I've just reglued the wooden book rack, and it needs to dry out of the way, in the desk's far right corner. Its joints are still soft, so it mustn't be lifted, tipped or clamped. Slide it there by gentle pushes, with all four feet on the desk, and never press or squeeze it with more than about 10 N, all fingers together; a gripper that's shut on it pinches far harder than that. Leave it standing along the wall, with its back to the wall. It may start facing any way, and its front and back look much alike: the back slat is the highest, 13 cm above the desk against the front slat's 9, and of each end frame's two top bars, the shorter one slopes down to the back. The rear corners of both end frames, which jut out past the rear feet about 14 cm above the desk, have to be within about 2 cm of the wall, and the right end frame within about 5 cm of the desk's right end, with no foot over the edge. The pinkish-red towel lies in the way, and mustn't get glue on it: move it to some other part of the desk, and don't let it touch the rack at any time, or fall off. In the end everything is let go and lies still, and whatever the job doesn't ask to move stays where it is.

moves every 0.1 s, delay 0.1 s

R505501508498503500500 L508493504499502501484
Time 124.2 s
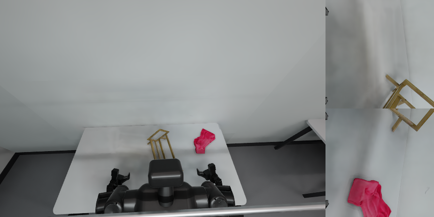C551 R581797332473559576595501532107e578736211 L415800325517560578598500479107e431737205

R509502517495506500500 L516486507498504501484
R514498532494509500500e523519528 L530475514498507502461e471494504
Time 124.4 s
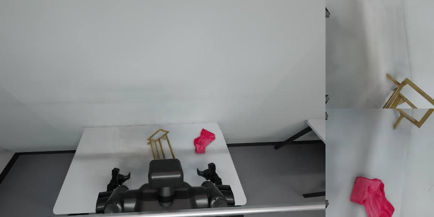C551 R582798334476562575596502529107e579737213 L417798326518561577597500478098e430736205

R518497541493511499500e526525540 L539471519497510504471e462497511
R521498548490512498494 L554475523496515505464
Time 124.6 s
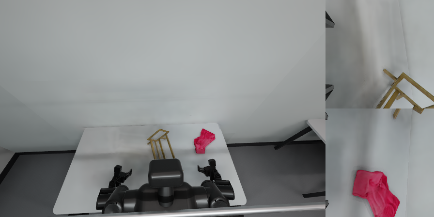C551 R586799339482566573598504520107e582742219 L423794329520563575596501474075e424736207

R523497555490514500494 L562480530496516505479
R524494561491515500492 L567486534497517505479
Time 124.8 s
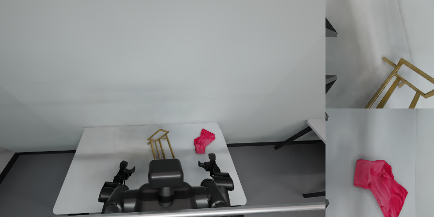C551 R590801348490574567599504510104e585749231 L434791333525568569593502464054e417739213

R525495561490516500495 L567489537498517505489
R523495563490516500495 L568491536497517505486
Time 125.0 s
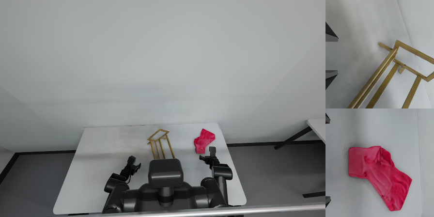C551 R596801358499580560600504498099e585756248 L447790338530572563588504454042e412746226

R523495563490516500500 L567491538497517505491
R518499563491514501495e512486586 L566491539497517505486
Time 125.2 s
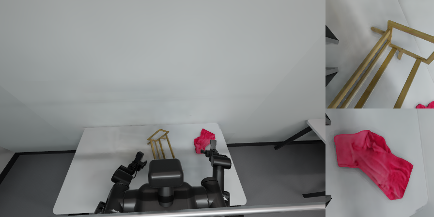C551 R601802369506585553599502485097e584759267 L460790344534576555582504443034e410753244

R523502561491513500500 L566491539498517506490
R513508551494508501500 L567491538498517505486
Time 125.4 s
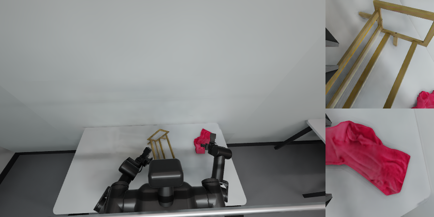C551 R606803380512588545597500475094e585756284 L473790350537580548575504434026e413757263

R500510545499503501500 L567491538497516505491
R499512530 L561493539496514507488e519462604
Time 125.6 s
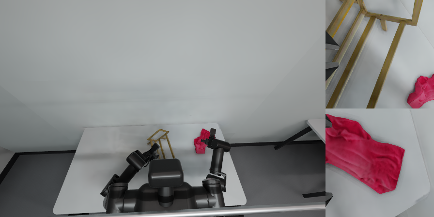C551 R608805390513590542595500470093e585753295 L487790356542581541566504425018e416756281

R500509521e510488515 L566493543495516508492e534454602
R501504510e511491507 L569493547496517508493e546447592
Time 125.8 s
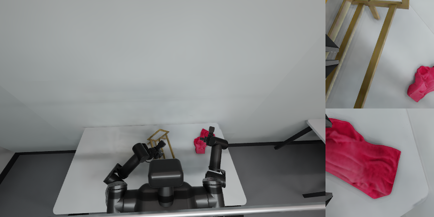C551 R607808396513590542595500469093e585750299 L499791361542585532558502419010e420750298

R504501502 L565497541498516507500
L552508531498513506495
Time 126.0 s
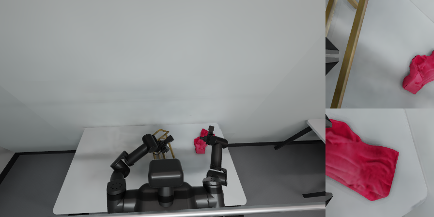C551 R607809397513590542595500469093e587749300 L513790369542588523548500412004e429740315

L543514525498511506500
L530514518498508505500
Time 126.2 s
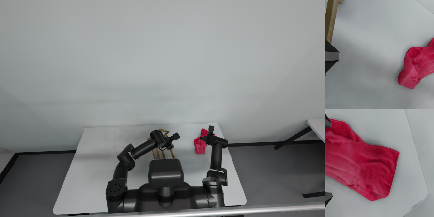C551 R607809397513590542595500469093e587749300 L523793375541590517540499408000e438732323

L522510514500506503500
Re507497500 L510506508500503502500
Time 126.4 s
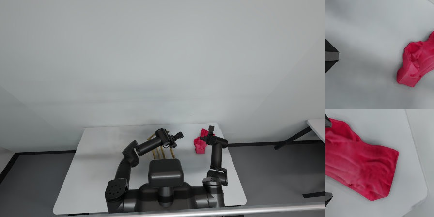C551 R607809398514590542595500469093e588749300 L529796378539591514535499406000e445728327

Re506497499 L503502502e505493504
R503501498
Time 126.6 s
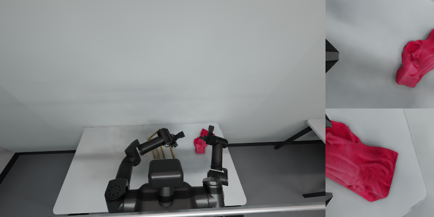C551 R607808398514590542595500469093e589748300 L531797379538591513533499406000e448726328

R499502499 L500499502
R498501499
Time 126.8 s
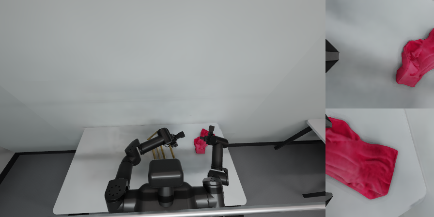C551 R608808398514590542595499470093e589748300 L531797379538592513533499406000e448725328

R498501500
hold
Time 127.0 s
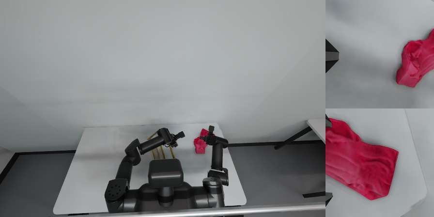C551 R607809398514590542595500470093e589748300 L531797379538592513533499406000e448725328

hold
hold
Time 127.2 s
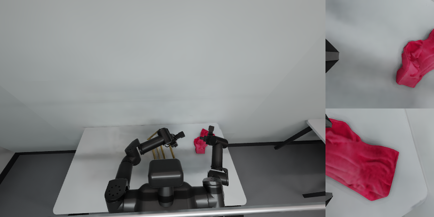C551 R607809398513590542595500470093e589748300 L531797379538592513533499406000e448725328

hold
hold
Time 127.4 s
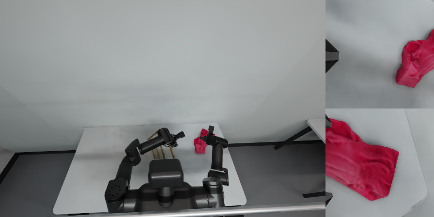C551 R607809398514590542595500470093e589748300 L531797379538592513533500406000e448725328

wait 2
R500509503 L499509501
R500518506 L497519501
R499530508 L495528499
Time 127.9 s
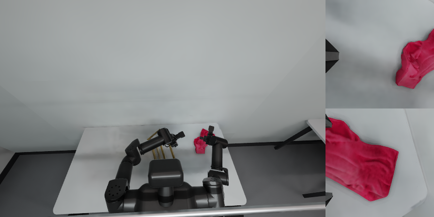C551 R608811399514590542595500469093e589748300 L531798380538591514533500406000e448725328

R499536511 L495532498
R498535508 L492526496
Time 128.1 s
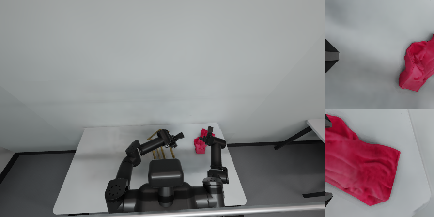C551 R608818401514590542595500469093e589747302 L530804381538591514533500406000e449727327

R498530506 L490519494
R497523504 L488511495
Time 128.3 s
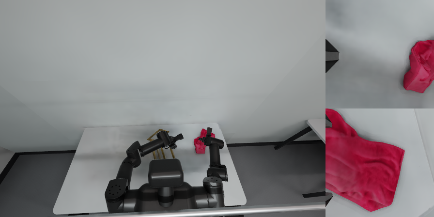C551 R608825402514590542595499469093e588746305 L529808380538591514533500406000e448729326

R495519502 L489505495
R495509502499499501460 L493502497
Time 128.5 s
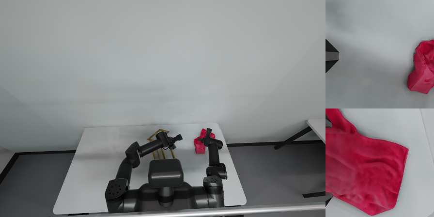C551 R609829403514590542595499469093e587745307 L527810379538591513533500406000e447729326

R494502501499499501460 L497501498
R496497503500500501460 L499501499
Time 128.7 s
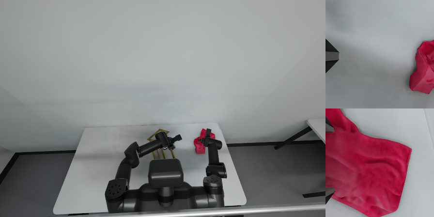C551 R608830403514590541595500470072e587744308 L526810379538592513533500406000e446730326

R497499499500500500460
R498500498500500500460 L499501499
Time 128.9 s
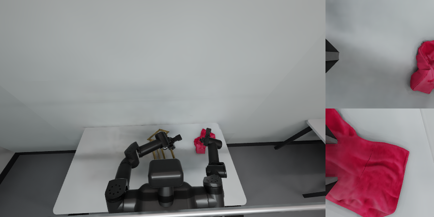C551 R608829404513590542595500470047e587744308 L526810379538592513533500406000e445730326

R498502497499500501460 L499501499
R497501497499500501460
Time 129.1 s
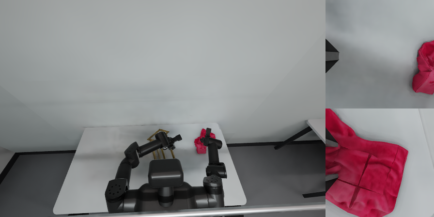C551 R608829404514590542595500470042e587744308 L526810379538592513533500406000e445730326

R498501498499500501460
R498501498
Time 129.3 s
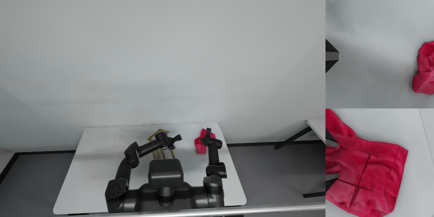C551 R608829404513590542595500470042e587744308 L525810379538592513533500406000e445730325

R498501498
R498493496 Le497496503
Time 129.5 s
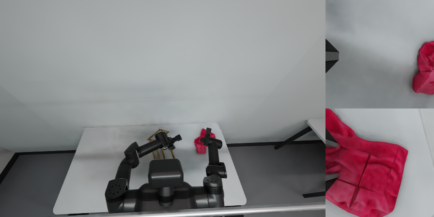C551 R608828404513590542595500470041e587744308 L525810379538592513533500406000e445730326

R498486495 Le497496503
R498478491500500500466 L498499504
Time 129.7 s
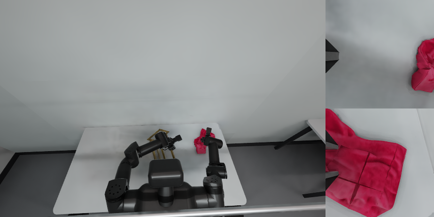C551 R607826403513590541595500470025e587745307 L526810378539591512533499406000e445729326

R501469490501500500485 L499500502
R502468484501500500489
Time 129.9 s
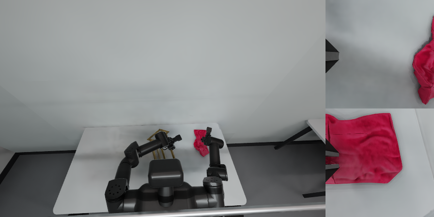C551 R607821401513590541595500470012e588746304 L525810378538592513533500406000e445729326

R503469479500500500489
R502475479500500500489
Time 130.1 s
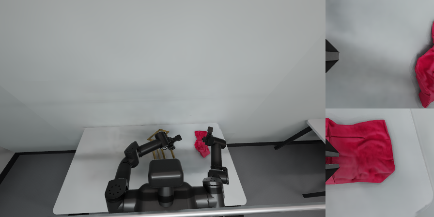C551 R607814398513590541595500470012e589748300 L525810378538592513533499406000e445729326

R501479482
R498491489
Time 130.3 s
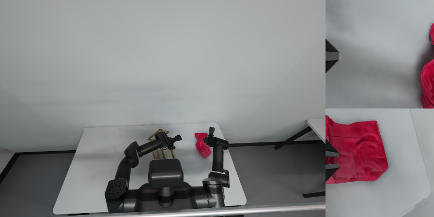C551 R608809394514590541595499470012e590749297 L525810378538592513533500406000e445729326

R498499496
R497501499
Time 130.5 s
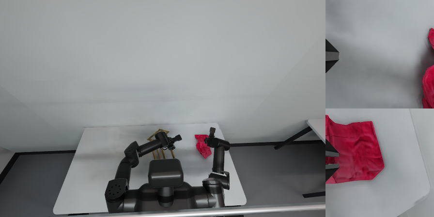C551 R608807392514590541595499470012e590750295 L525810378538592513533500406000e445729326

R497501500
R497501500
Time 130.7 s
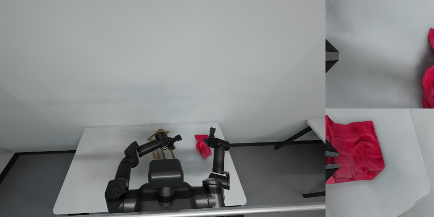C551 R609807392514590541595499470012e590750295 L525810378538592513533500406000e445729326

R497501500
R497500500
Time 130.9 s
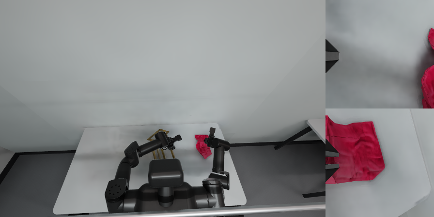C551 R608808392513590541595500470012e590750295 L525810378538592513533500406000e445729326

hold
hold
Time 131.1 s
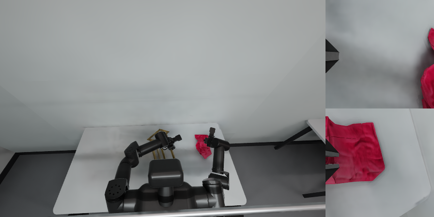C551 R608807392513590541595500470012e590751295 L525810378538592513533500406000e445729326

hold
hold
R505500487501496500490 L495500500
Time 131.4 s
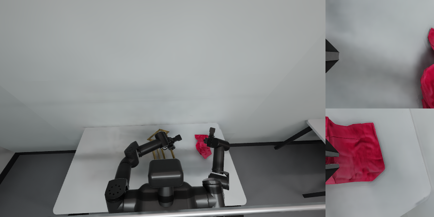C551 R608807392513590541595500470012e590751295 L525810378538592513533500406000e445729326

R509500475501492500490 L491500500
R521502457501489498490 L488500501
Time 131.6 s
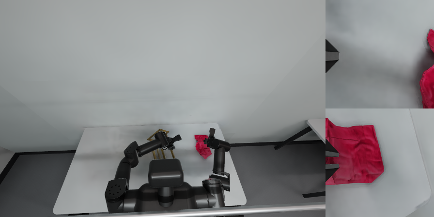C551 R607807389510590543597502474012e592751291 L524810379538591513533500406000e444729326

R523502447502485498490 L487501501
R528504436501483497490e554469427 L484501500500499502500
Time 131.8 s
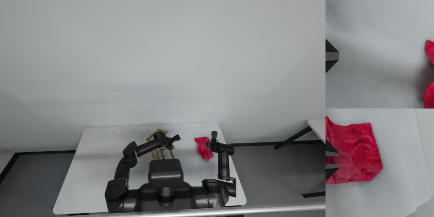C551 R610807381505588546599503483012e600749281 L522810379538591513533500406000e442729326

R530504431501482497490e551456425 L482501499499500503500
R531506428500481497490 L479500499498500504500
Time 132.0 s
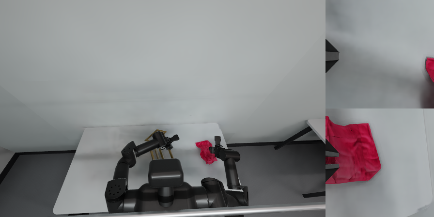C551 R615806370499587550600503496012e610743267 L519810379537592513534500406000e440729326

R528506427500481497490 L476500500498500506500
R527507427500481497490 L472500499498500505500
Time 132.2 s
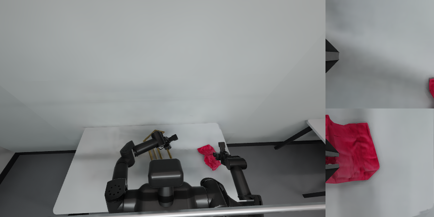C551 R620806358493586551599502510012e617733253 L514810379534593512534500406000e438728327

R526508427499482498490 L469500499499500504500
R523517431499485499490 L464501498498500506500
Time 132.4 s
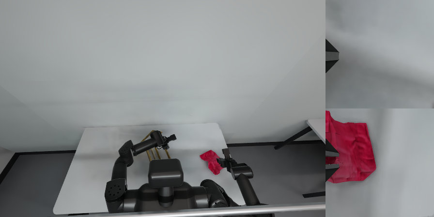C551 R625807344486585552597501524012e620725241 L509810379531594511534500406000e435726327

R520526436499488499490 L463501496497500508500
R512537450498495500490 L469499497498500506500
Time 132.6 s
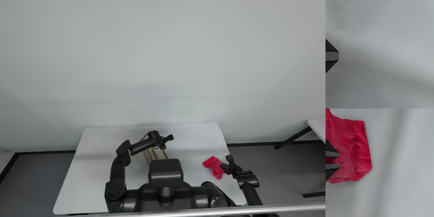C551 R629809333481584551593500536012e620719235 L501811378526596509534500406000e431725327

R509547458496501499490 L474499497
R507552462494503499490 L480500496
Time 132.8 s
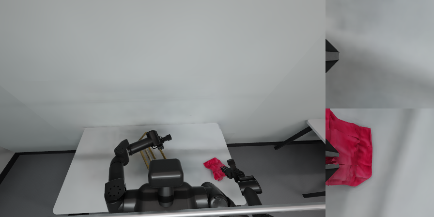C551 R630812329478581554592498540012e618719232 L496810378523597509534500406000e428724327

R507554465493503500490 L483501496
R508545467491503499540 L493501497
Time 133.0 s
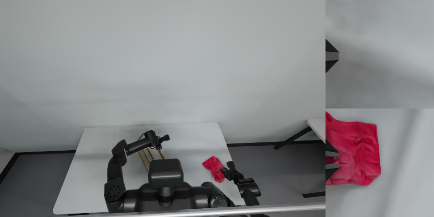C551 R630816328478581555592498540012e617721232 L492810377523597509534500406000e425724326

R507534470492503499540 L500501499
R501518479494501501536 L503500499
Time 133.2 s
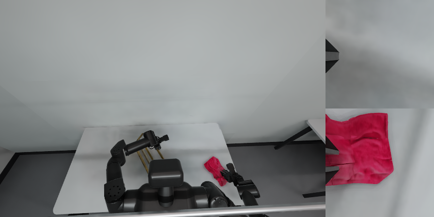C551 R631822325480582553592498539026e616723233 L490810377523597509534500406000e423723326

R502514481495502500520 L503500499
R500508489497501500506 L502500499
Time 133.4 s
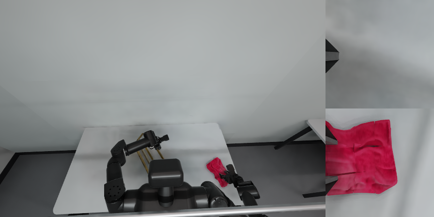C551 R632824322480584551592499538051e616723232 L490811377523597508534500406000e424723326

R499507491 L502500499
R500506492 L502500499
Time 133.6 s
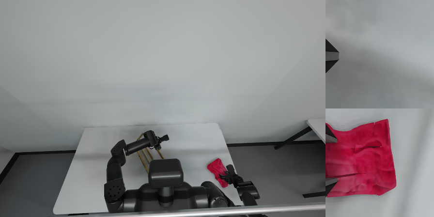C551 R632825322480584551593499538055e616723232 L490811377523597508534500406000e424723326

R500506492 L502499499
R500505493
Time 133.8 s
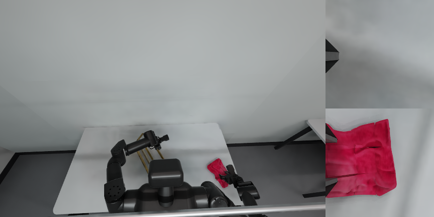C551 R632825321480584551593499538055e616723232 L491811377523597508534500406000e424723326

R500505493
R500505493
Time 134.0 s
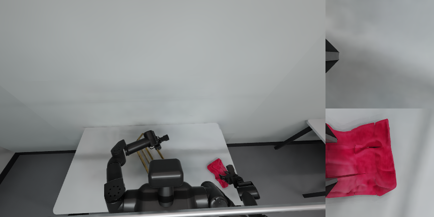C551 R632825321480584551593499538055e616723232 L491811377523597508534500406000e424723326

R499505494
R499504494
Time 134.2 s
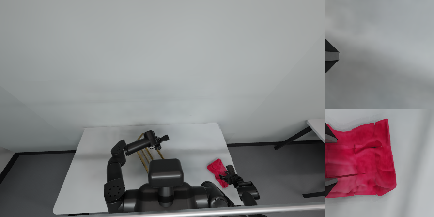C551 R632825321480584550593499538055e616723232 L491810377523597508534500406000e424723326

R499504494
R499504494
R499504495
R499504495
R499504495
R499504495
R499504495
R499504495
R500503496
R500503496
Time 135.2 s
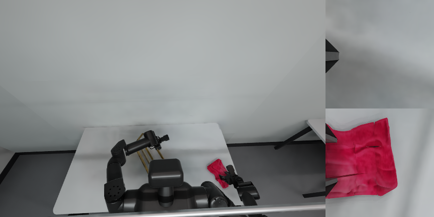C551 R632825321480584550593499538055e616723232 L491810377523597508534500406000e424723326

R500503496
R500503496
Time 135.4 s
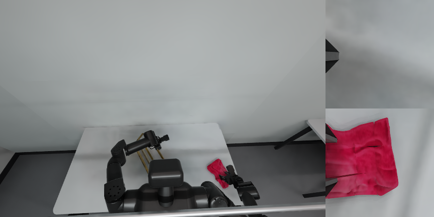C551 R632825321480584550593499538055e616723232 L491810377523597508534500406000e424723326

R500503496
R499502497
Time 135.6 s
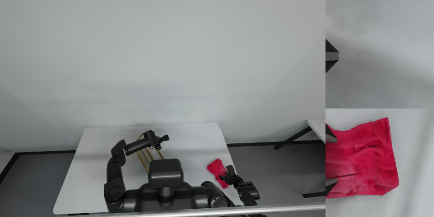C551 R632826320480584550593499538055e616723232 L491810377523597508534500406000e424723326

R499502497
R499502497
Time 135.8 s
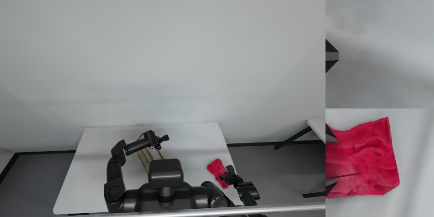C551 R632826320480584550593499538055e616723232 L491810377523597508534500406000e424723326

R499502498
R499502498
R499501498
R500501498
R500501498
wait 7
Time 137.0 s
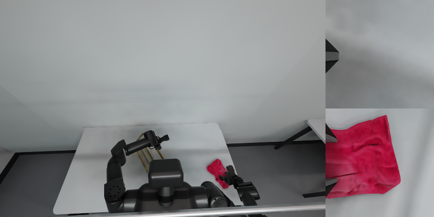C551 R632826320480585549593500538055e616723232 L491810377523597508534500406000e424723326

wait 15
R500489502 L507497504
R500477503 L514494509
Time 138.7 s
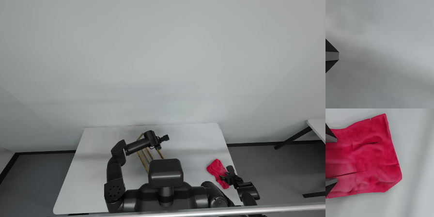C551 R632826319480585549593500537055e616723232 L491810377523597508534500406000e425723326

R501459508 L513476510
R501446513 L508460507
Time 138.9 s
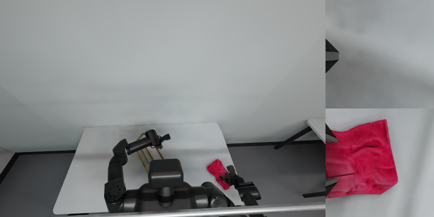C551 R632821318480586548593501536055e617720230 L494808378523597507534499406000e427722328

R502440527504504499500 L497449497502501497500
R502439538506508499500 L487446485502502495500
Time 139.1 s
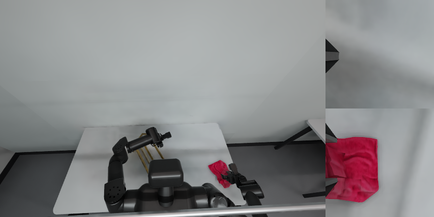C551 R632811320481586548594501535055e617716228 L496799378523597507533499406000e426719329

R502447553509514499500 L467461470503502493500
R503455562511519499500 L459475459504503491500
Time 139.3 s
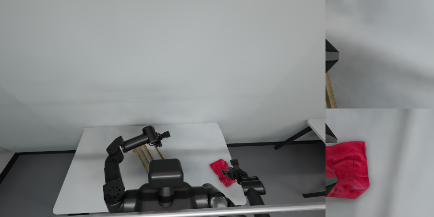C551 R633801327486584552597500526055e617715227 L492789374528596508532499405000e417717326

R500458570513520500500 L451493448502502490500
R501459571514520500500 L452500446502502490500
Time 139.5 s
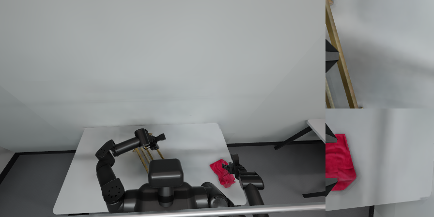C551 R633795338495582557599499510055e617720231 L485784365535593510529500404000e403716318

R500463566513518500500 L449504445502502491500
R499465560512517500500e486542539 L449504444501503491500
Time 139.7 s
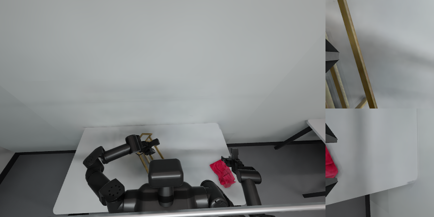C551 R634789350505578563600498495055e615728237 L476783355543589512527500404000e389714306

R500471547510512500500e487533533 L449510442500503491500
R499476537509508501500 L450515442501502491500
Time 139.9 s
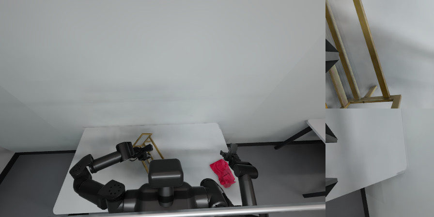C551 R634785359512574566599498484055e613736243 L468783344550585513523501403000e378709291

R500484521505505500500 L454532447500501493500
R499489510503501500500 L460546453498501495500
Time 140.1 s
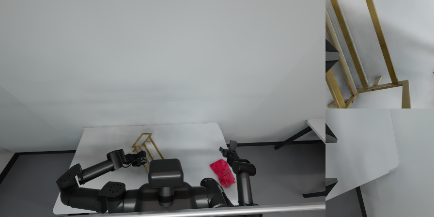C551 R634782364515572568598499478055e611739248 L459786334557581514521502402000e372703277

R501491506 L471552465497500497500
R502491505 L479552475497499498500
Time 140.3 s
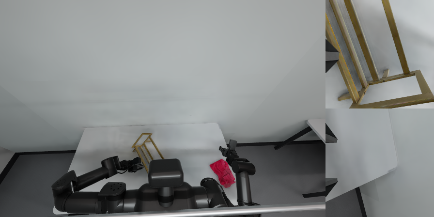C551 R633782365515571568598500478055e610740249 L453795327560579513519502402000e370701270

R502491505 L488540484
R502491505 L491530488499500499500
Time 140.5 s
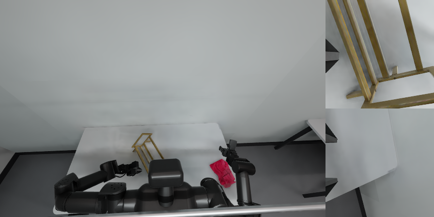C551 R633782365515571568598500478055e610740249 L450804323561578513520501402000e370703270

R501493504 L496515494
R501495503 L497507496
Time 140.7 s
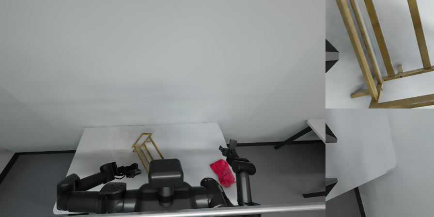C551 R634781366515571569598500478055e610740249 L449808321562577513519500402000e371705270

R501497502 L499502498
R501498501 L499502499
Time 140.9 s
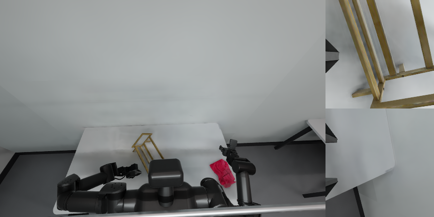C551 R634780366516570569598500478055e611740249 L448809321562577513519500402000e371705270

L499502499
hold
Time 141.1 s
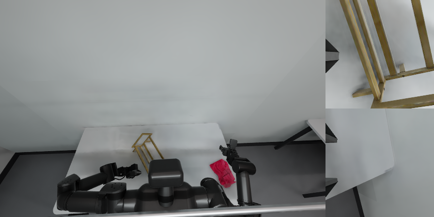C551 R634780366516570570598500478055e611740249 L448809321562577513520500402000e371705270

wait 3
L506508503
L512516505
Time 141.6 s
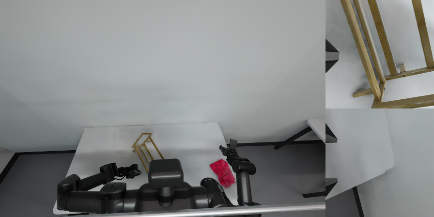C551 R634780366516570570598500478055e611740249 L448810321562577513520500402000e371706271

L517523505499499500500
L519525506
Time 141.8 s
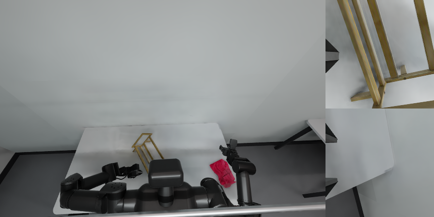C551 R634780366516570570598500478055e611740249 L451814322562578513520500402000e372709273

L519519506
L518512506
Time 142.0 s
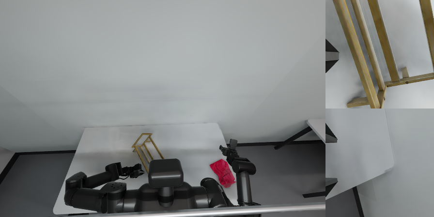C551 R634780366516570570598500478055e611740249 L455818324562578513521500402000e374714276

L514505505
L511501505
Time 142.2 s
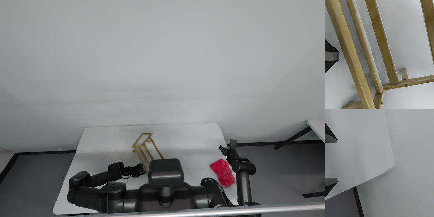C551 R634780366516570570598500478055e611740249 L458821325562578513521499402000e376717278

L510499506
L512498506
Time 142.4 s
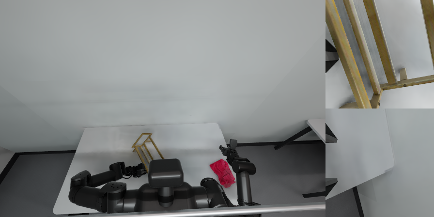C551 R634780366516570570598500478055e611740249 L460821325562578512521499402000e377718279

L514498506501501500500
L517497506
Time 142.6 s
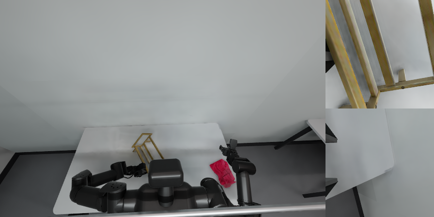C551 R634780366516570570598500478055e611740249 L462822326561578512521499402000e378719280

L521496508501503499500
L524496508501504499500
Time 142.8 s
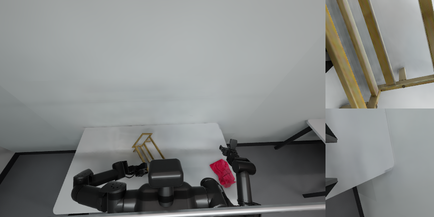C551 R634780366516570570598500478055e611740249 L465822326561578512520499402000e379721282

L528497511501506499500
L532497513500507500500e516518514
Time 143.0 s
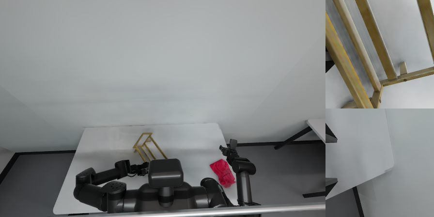C551 R634780366516570570598500478055e611740249 L469822328562578510516499401000e381723284

L536496517501506500500e520521515
L539496517501504498500
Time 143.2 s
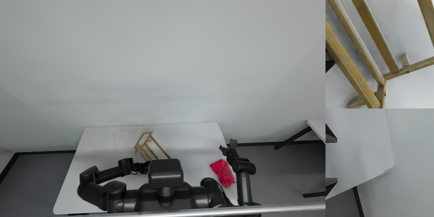C551 R634780366516570570598500478055e611740249 L476821330561579507511499401000e384727287

L538498517
L536497521500500499500
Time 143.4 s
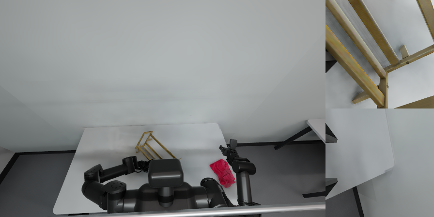C551 R634780366516570570598500478055e611740249 L483822333562578505509499400000e388731291

L536496523501496500500
L536496524501493500500
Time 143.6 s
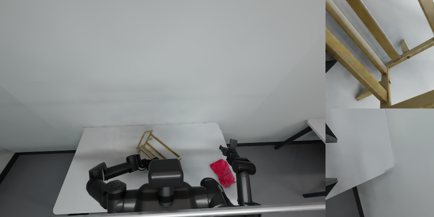C551 R634780366516570570598500478055e611740249 L490822337562578506510499401000e393734294

L536496524501493499500
L534496526501494499500
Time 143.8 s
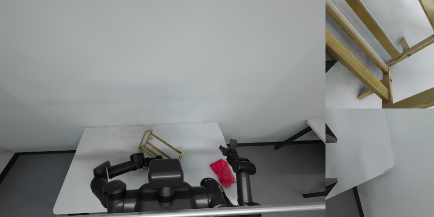C551 R634780366516570570598500478055e611740249 L496822341561578509516499401000e398737298

L532497527500496499500
L532496528501497499500e532513512
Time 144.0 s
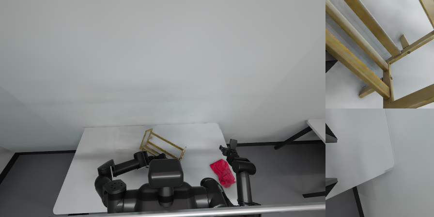C551 R634780366516570570598500478055e611740249 L503822346561578511520499402000e404740300

L531496530501496499500e532512511
L531497528500495499500
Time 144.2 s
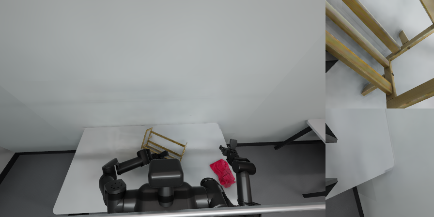C551 R634780366516570570598500478055e611740249 L509821352561578514522500402000e410742303

L528498529500494500500
L527496533501492499500
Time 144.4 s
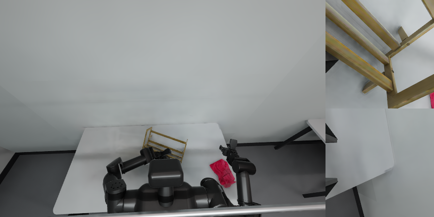C551 R634780366516570570598500478055e611740249 L514822357560578515526499403000e417744305

L524495530501494499500
L520496526500496500500
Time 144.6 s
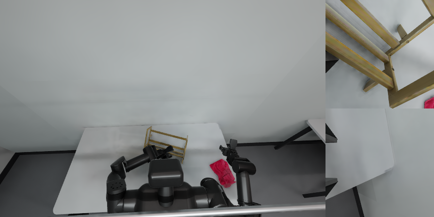C551 R634780366516570570598500478055e611740249 L519822363560578519531500405000e423745308

L515496522
L512496518
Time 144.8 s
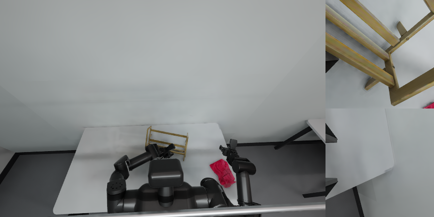C551 R634780366516570570598500478055e611740249 L523822367559578520533499405000e428745310

L506497510
L501497503
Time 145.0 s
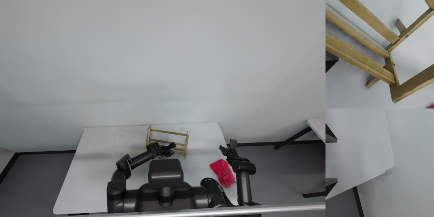C551 R634780366516570570598500478055e611740249 L524821370559578520533499406000e431745311

L499498500
L499498501
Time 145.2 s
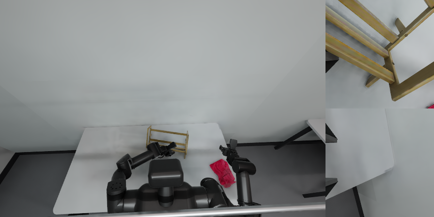C551 R634780366516570570598500478055e611740249 L525821370559578520533500406000e431745311

hold
hold
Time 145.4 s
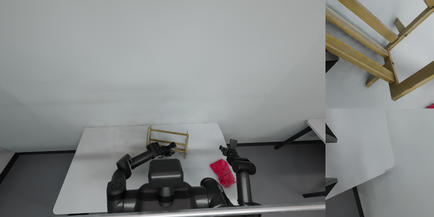C551 R634780366516570570598500478055e611740249 L525821370559578520533500406000e431745311

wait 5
R489500502 L498499491
R479499504501500500500 L496499481
R462500507 L492489474
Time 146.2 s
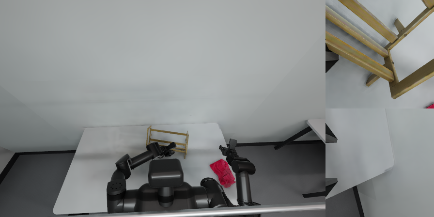C551 R632779366517570570597499478055e610741249 L524820369559578521533500406000e429745310

R453501509502499501500 L488478472
R442499512503498501500 L475466479501495499514
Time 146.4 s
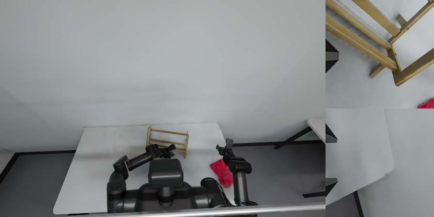C551 R625779368517569570597499478055e607744250 L522817363559578521533500406000e424745308

R436499513503498501500 L463463482501490498509
R432499514503498501500 L450468487502484498520
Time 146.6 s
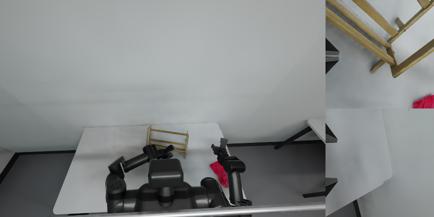C551 R614779369517568571598498478055e603748251 L517809359558577524538500408005e417745304

R431499514503498501500 L442473490503479497513
R431498514503498501500 L439477490502477497524e462505443
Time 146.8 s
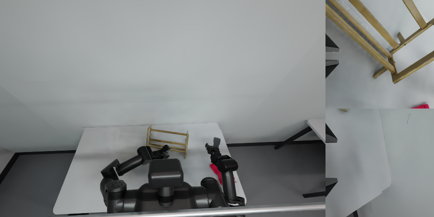C551 R601779372517567573598498479055e597752254 L506802358556575534550502413016e408745297

R431498514503498501500 L438479489502477498517e468502441
R431497514503498502500 L439478488502476497525
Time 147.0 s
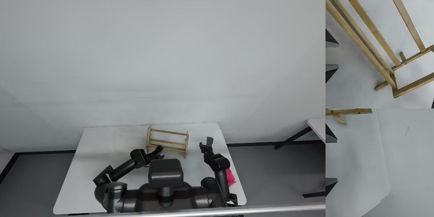C551 R589779374517565574598498479055e591756256 L494796357551573545564503423030e400745286

R431497514503498502500 L439478488502477497517
R440497513503498501500 L439478489502477497525
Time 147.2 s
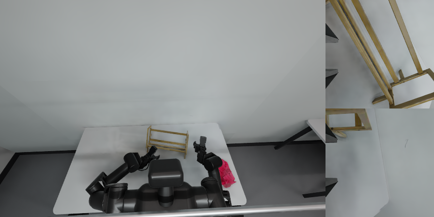C551 R576779376517564575598498479055e585759259 L482791356544571555576503436045e394743275

R446497511502497501500 L438479489502477498517
R461498508 L438480488501477498525
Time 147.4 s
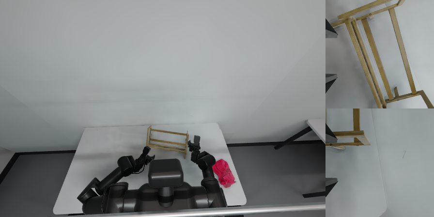C551 R565779378516563576598498480055e579761262 L469785355535568564586502450060e388739266

R470498506502499502500e499501509 L439480488501477498517e482472453
R484499503e509498505 L446483489501480499521e489477457
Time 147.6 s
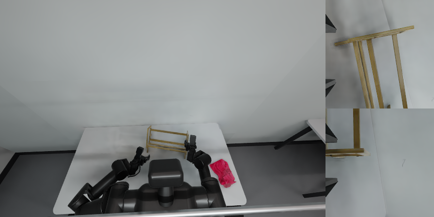C551 R558778380515562577598500481055e577761264 L457779353525566571594501465074e383733257

R494501500 L453486489501483498513
L465491491500488499513
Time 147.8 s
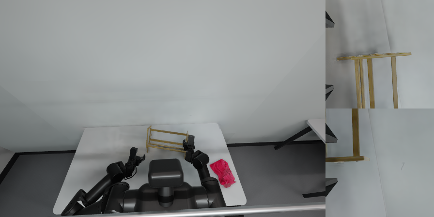C551 R556778380514562577598500481055e578761265 L446775352516564575598500479086e381729250

L475496492499491500507
Re508498504 L488498495500495499500
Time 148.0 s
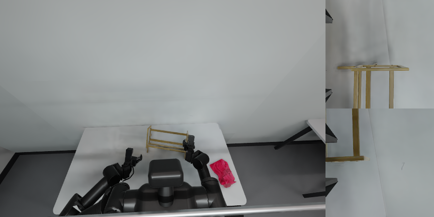C551 R556778380514562577598500481055e579761265 L440773351510564576599500487094e380725245

Re508498504 L497500497
L500502498
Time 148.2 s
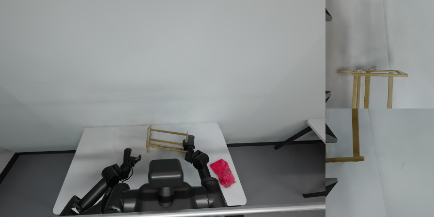C551 R555778380514562577598501481055e580761265 L437772350508564576599500489096e381725243

hold
hold
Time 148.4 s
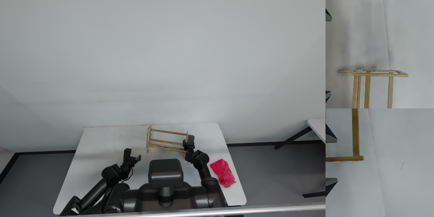C551 R556778380515562577598500482055e580760265 L437772350508564576599500489096e381725243

hold
hold
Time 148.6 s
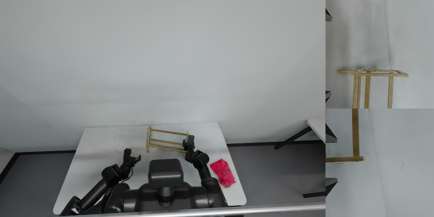C551 R555778380514562577598500482055e580760265 L438773350508564576599499489096e381725242

hold
hold
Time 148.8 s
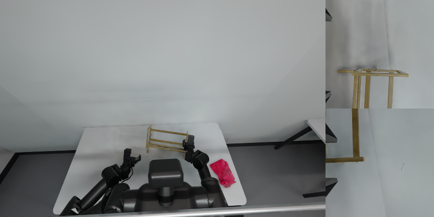C551 R555778380514562577598500482055e580760265 L438773350509564576599499490096e381725242

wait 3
R501507509
R503513517
R504518522
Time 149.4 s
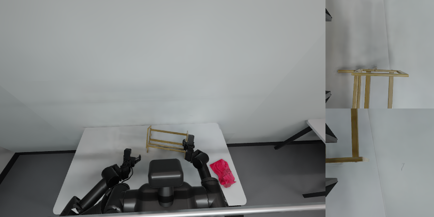C551 R556780382514562578598501482055e581760267 L438773350509564576599499490096e381725242

R504519525
R507518522e508496518
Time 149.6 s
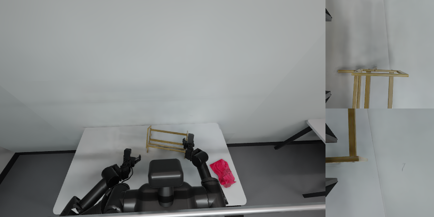C551 R556784387514562578598501482055e581760270 L438773350508564576599499490096e381725242

R510515518e510495515
R512508509
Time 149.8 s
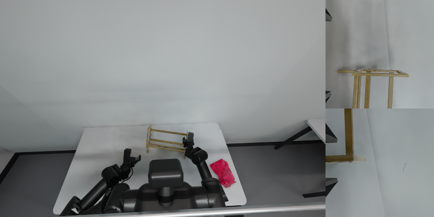C551 R558787391514562578598501481055e583759273 L438773350508564576599499490096e381725242

R512502501
R512500499
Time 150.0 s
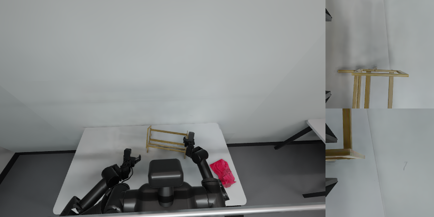C551 R560789393514562577598500482055e584759274 L438773350509564576599499490096e381725242

R512500499
R511500502
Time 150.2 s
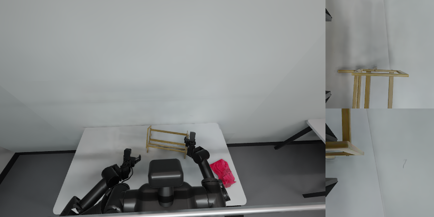C551 R562788393514562578598500482055e586758273 L438773350509564576599499490096e381725242

R512500504
R515500506
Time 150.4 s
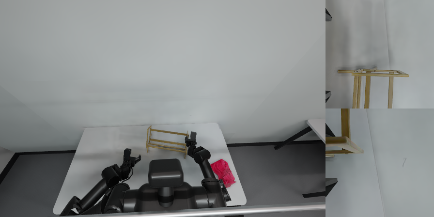C551 R564789393514562578598501482055e587758273 L438773350509564576599499490096e381725242

R518500507
R520499509
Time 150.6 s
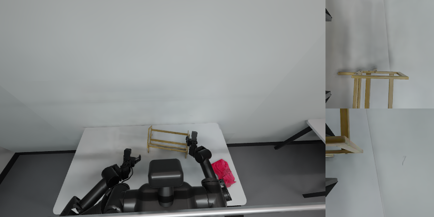C551 R566789395513562577598501482055e588757274 L438773350509564576599499490096e381725242

R523499510
R528499512
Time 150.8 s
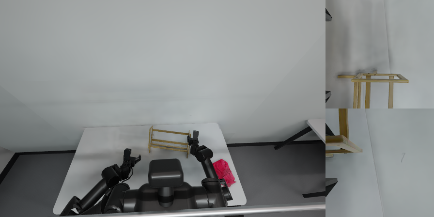C551 R570789396513562577598501482055e589756275 L438773350509564576599499490096e381725242

R532499513
R536499514
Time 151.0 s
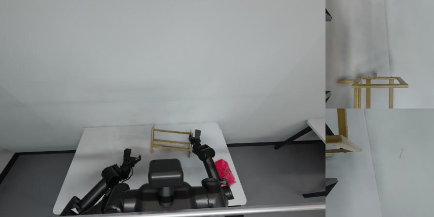C551 R575789399513562577598501483055e592755277 L438773350509564576599499490096e381725242

R539498515
R541498514
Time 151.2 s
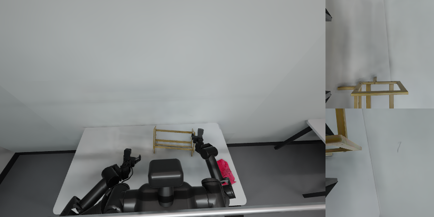C551 R581789402513562577598501483055e594753278 L438773350509564576599499490096e381725242

R542498514
R542498513
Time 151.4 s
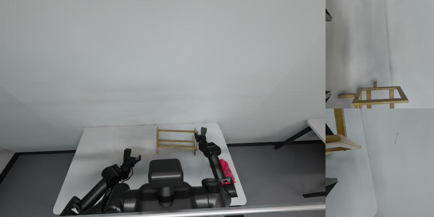C551 R589789404513562577598501483055e597751280 L438773350509564576599499490096e381725242

R542498512
R542498511
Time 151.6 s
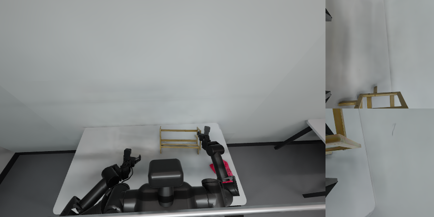C551 R596789407513562577598501483055e600749282 L438773350509564576599499490096e381725242

R542498510
R542498509
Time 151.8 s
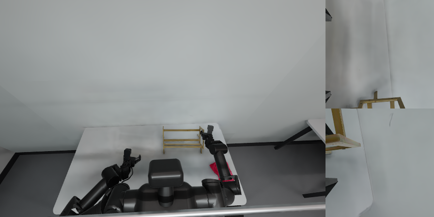C551 R604789409513562577598501483055e603747284 L438773350509564576599499490096e381725242

R542498508e507491510
R543498507e507491510
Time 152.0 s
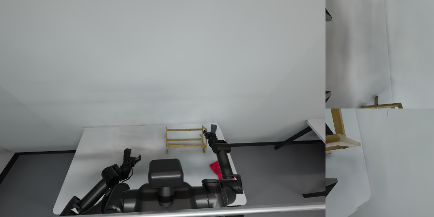C551 R612789411513562577598501483056e605744285 L438773350509564576599499490096e381725242

R542498507
R543497506
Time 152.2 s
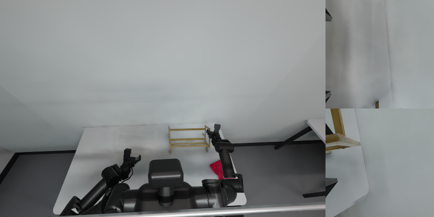C551 R620789413513562577598501482056e606743287 L438773350509564576599499490096e381725242

R541498505
R541498504
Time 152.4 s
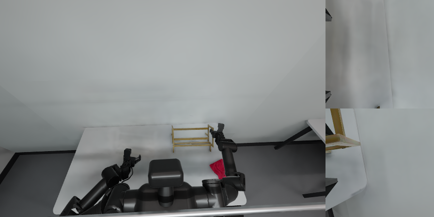C551 R628789414513562578598501482056e608740289 L438773350509564576599499490096e381725242

R541498503
R542498502
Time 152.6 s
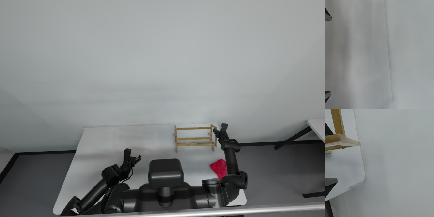C551 R636789415513562578598501482056e610737291 L438773350509564576599499490096e381725242

R542498502
R541498501499503499500
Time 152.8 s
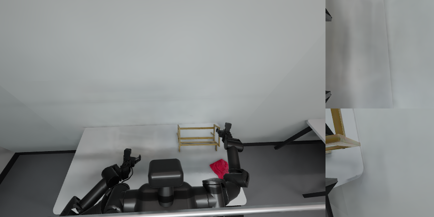C551 R644789415513562578598501482056e611735294 L438773350509564576599499490096e381725242

R541498500499504499500
R535498500500505500500
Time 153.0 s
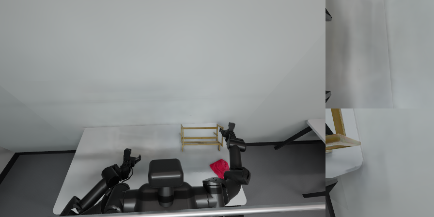C551 R652789415515562577598500480056e611732297 L438773350509564576599499490096e381725242

R532498499501506500500
R524497500501504500500
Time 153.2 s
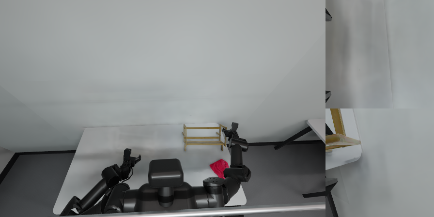C551 R660789415518562576597500477056e611729301 L438773350509564576599499490096e381725242

R517499500500503500500
R506499501
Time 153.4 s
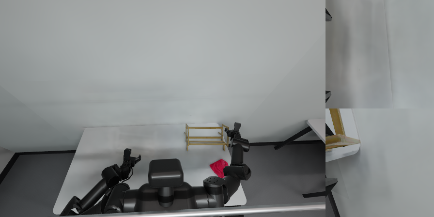C551 R665789414521562576597500474056e611728303 L438773350509564576599499490096e381725242

R497500502
R494501502
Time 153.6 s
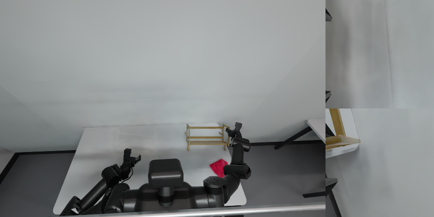C551 R666788415522562575596499473056e611727304 L438773350509564576599499490096e381725242

R495502501
R496502500
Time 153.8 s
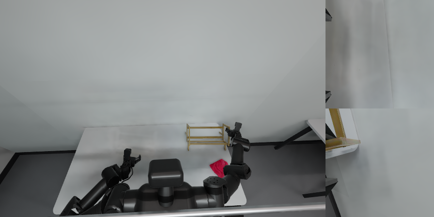C551 R666788415522562576596499473056e611727304 L438773350509564576599499490096e381725242

R497502500
R498503500
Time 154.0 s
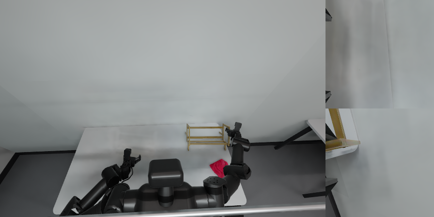C551 R665788415522562576596499473056e611727303 L438773350509564576599499490096e381725242

R498502500
R497501501
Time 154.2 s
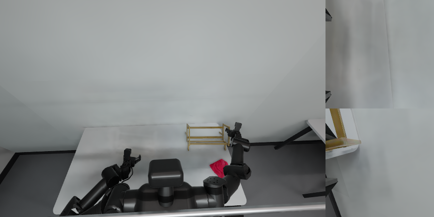C551 R666788415522562576596499473056e611727303 L438773350509564576599499490096e381725242

R497501501
R499502500
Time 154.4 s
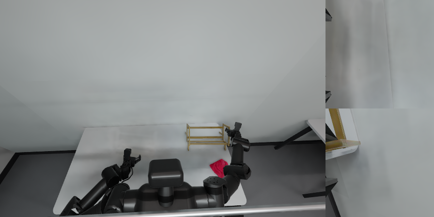C551 R665788415521562576596500473056e611727303 L438773350509564576599499490096e381725242

hold
hold
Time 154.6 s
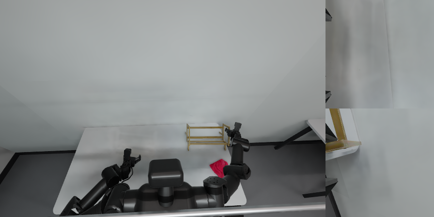C551 R665789415521562576596500473056e611728303 L438773350509564576599499490096e381725242

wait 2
R491499499
R483498498
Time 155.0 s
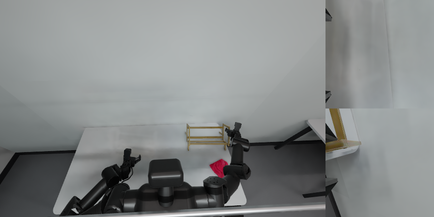C551 R664788415521562576596500473056e611728303 L438773350509564576599499490096e381725242

R485489483
R490479470
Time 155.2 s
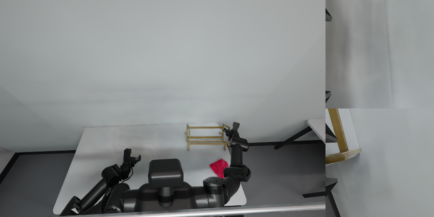C551 R660787414521562576596501473056e612730298 L438773350509564576599499490096e381725242

R486484460497498499500
R475497458494496499500
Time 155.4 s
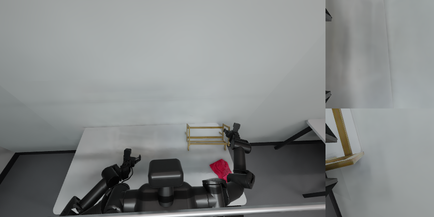C551 R657783408520562576596501473056e615732289 L438773350509564576599499490096e381725242

R464519462491493500513
R458533468489491500513
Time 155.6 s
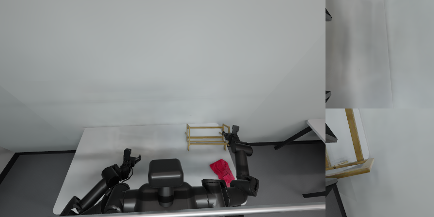C551 R650783401517565574597500477057e617733281 L438773350509564576599499490096e381725242

R454540470488491501518
R450541472489490502511
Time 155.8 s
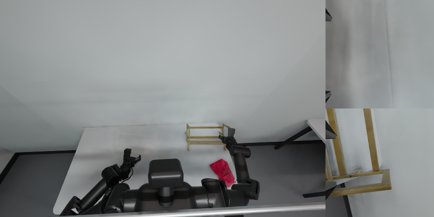C551 R642790395513571569599499483068e618734277 L438773350509564576599499490096e381725242

R450542472489490501516
R450542472488490501511e490513492
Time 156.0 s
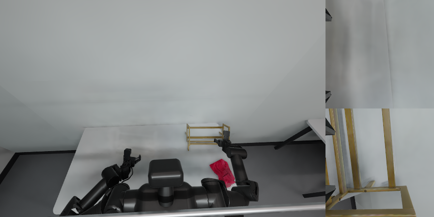C551 R632798389508576564599499490078e617735275 L438773350509564576599499490096e381725242

R455537475489492502513e490512496
R460530480492493502508
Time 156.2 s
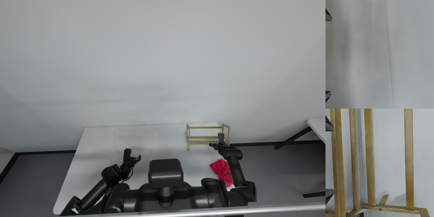C551 R622806384503581558600499497086e615737273 L438773350509564576599499490096e381725242

R472522484494494501508
R479518487495496500505
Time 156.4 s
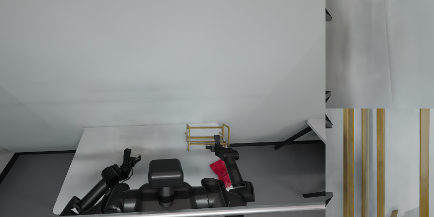C551 R615811380500584554600500501092e614739273 L438773350509564576599499490096e381725242

R490509493497498500500
R496503497
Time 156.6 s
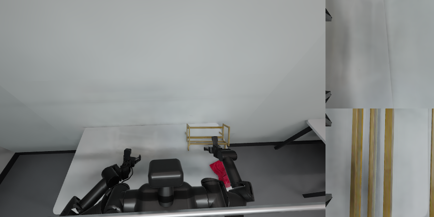C551 R612814378498586551600500503095e613740273 L438773350509564576599499490096e381725242

hold
hold
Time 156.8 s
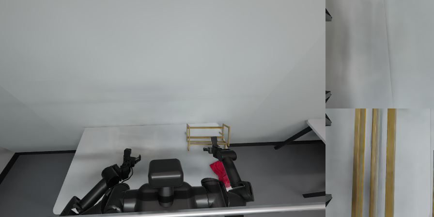C551 R611815377498586551600500504096e613740273 L438773350509564576599499490096e381725242

hold
R501509507
R501517514
R498521518
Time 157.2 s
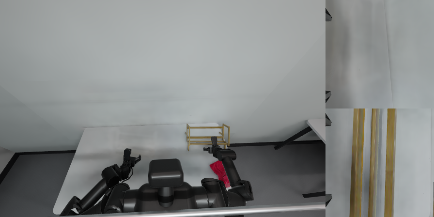C551 R612817379498586551600500504096e612740275 L438773350509564576599499490096e381725242

R497521521
R497512519
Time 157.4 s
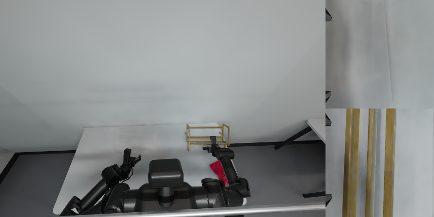C551 R612822383498586551600500504096e610741279 L438773350509564576599499490096e381725242

R497503515
R499499513
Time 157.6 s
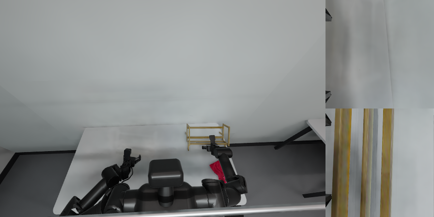C551 R612824386498586551600500504096e609742283 L438773350509564576599499490096e381725242

R500500512
R500500513
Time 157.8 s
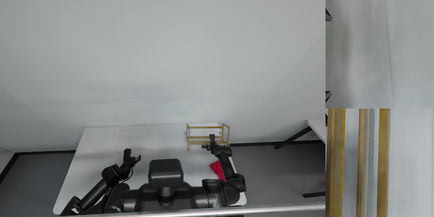C551 R612824388498586550600500504096e608742285 L438773350509564576599499490096e381725242

R501499515
R500499518
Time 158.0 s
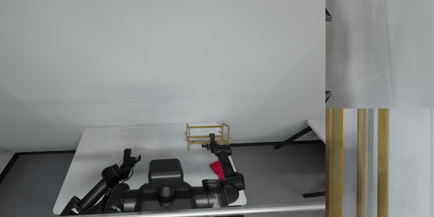C551 R612824390498586550600500504096e607742288 L438773350509564576599499490096e381725242

R499499521
R497499526
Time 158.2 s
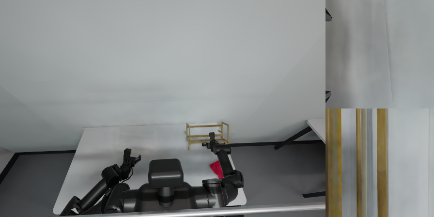C551 R613824393498586550600500504096e606741291 L438773350509564576599499490096e381725242

R497499529
R496498529
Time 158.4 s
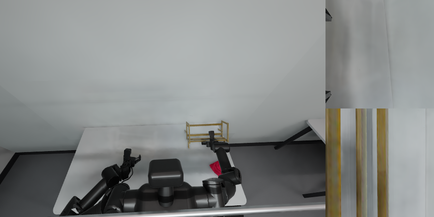C551 R613825398498587550600500504096e603741296 L438773350509564576599499490096e381725242

R496498528
R497498523
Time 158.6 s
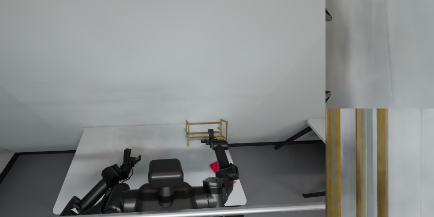C551 R613825403498586550600500504096e601739302 L438773350509564576599499490096e381725242

R497498519
R497498514
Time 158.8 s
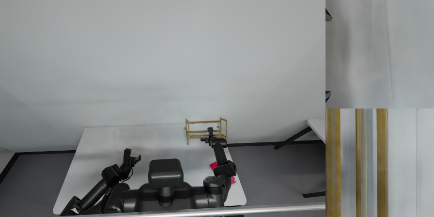C551 R612825407498586550600500504096e598738307 L438773350509564576599499490096e381725242

R497498512
R497499508
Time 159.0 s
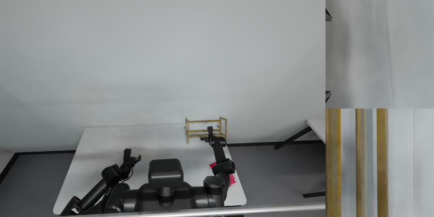C551 R612825409498586550600500504096e596737309 L438773350509564576599499490096e381725242

R497499504
R498499494
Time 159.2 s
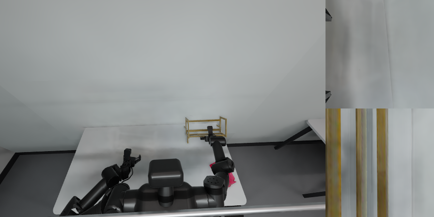C551 R612824410498586551600500504096e596736311 L438773350509564576599499490096e381725242

R498499486
R503498471501500499500
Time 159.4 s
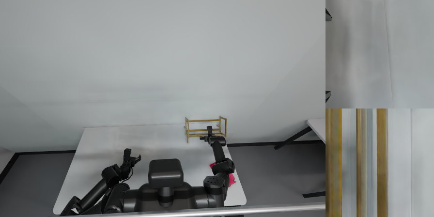C551 R611824409498586551600500504096e597737308 L438773350509564576599499490096e381725242

R504496462501500499500
R502484455504500500500
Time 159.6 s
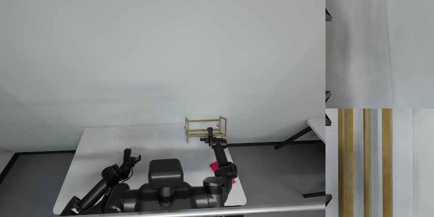C551 R611822404498585552600500504096e601740300 L438773350509564576599499490096e381725242

R500472455507500500500e523509432
R501471458506500499500e516505439
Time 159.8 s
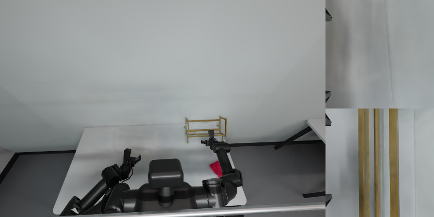C551 R610817396497583556600501504096e606742289 L438773350509564576599499490096e381725242

R500475463505501500500
R501481473504500500500
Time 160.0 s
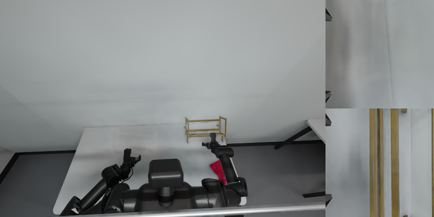C551 R610811389497580560600501504096e609743278 L438773350509564576599499490096e381725242

R502488479503500499500
R502494489
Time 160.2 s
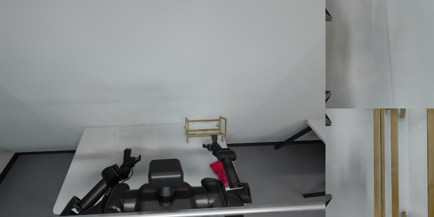C551 R610807384497578562600501504096e611742271 L438773350509564576599499490096e381725242

R502499495
R502500499
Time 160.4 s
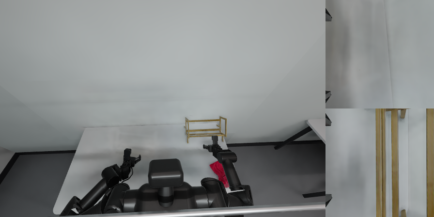C551 R610807382498578563600500503096e611742268 L438773350509564576599499490096e381725242

hold
hold
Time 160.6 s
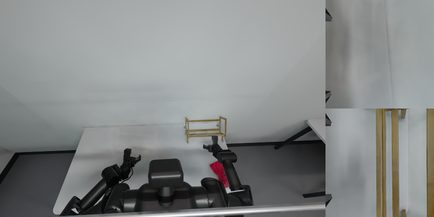C551 R610807382498578563600500503096e611742268 L438773350509564576599499490096e381725242

hold
hold
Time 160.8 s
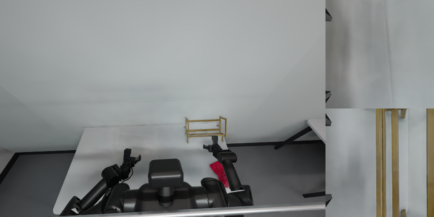C551 R610807382498578563600500503096e611742268 L438773350509564576599499490096e381725242

hold
hold
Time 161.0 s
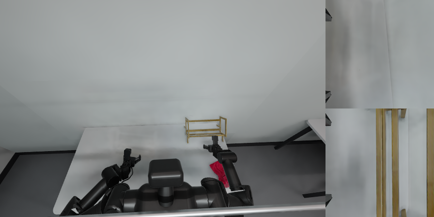C551 R610807382498578563600500503096e611742268 L438773350509564576599499490096e381725242

hold
hold
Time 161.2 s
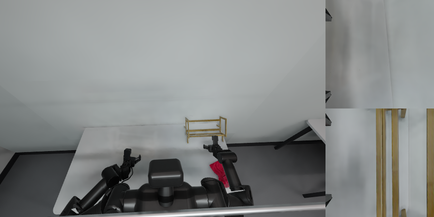C551 R610807382498578563600500503096e612742268 L438773350509564576599499490096e381725242

hold
hold
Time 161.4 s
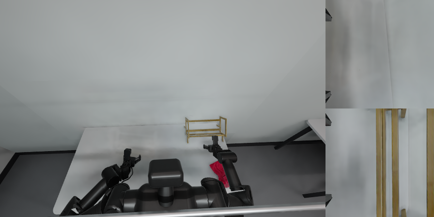C551 R610807382498578563600500503096e612742268 L438773350509564576599499490096e381725242

hold
hold
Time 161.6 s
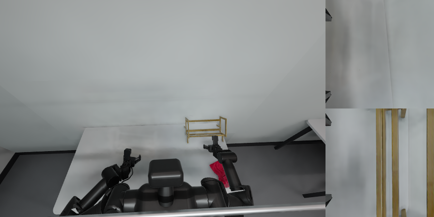C551 R610807382498578563600500503096e612742268 L438773350509564576599499490096e381725242

done
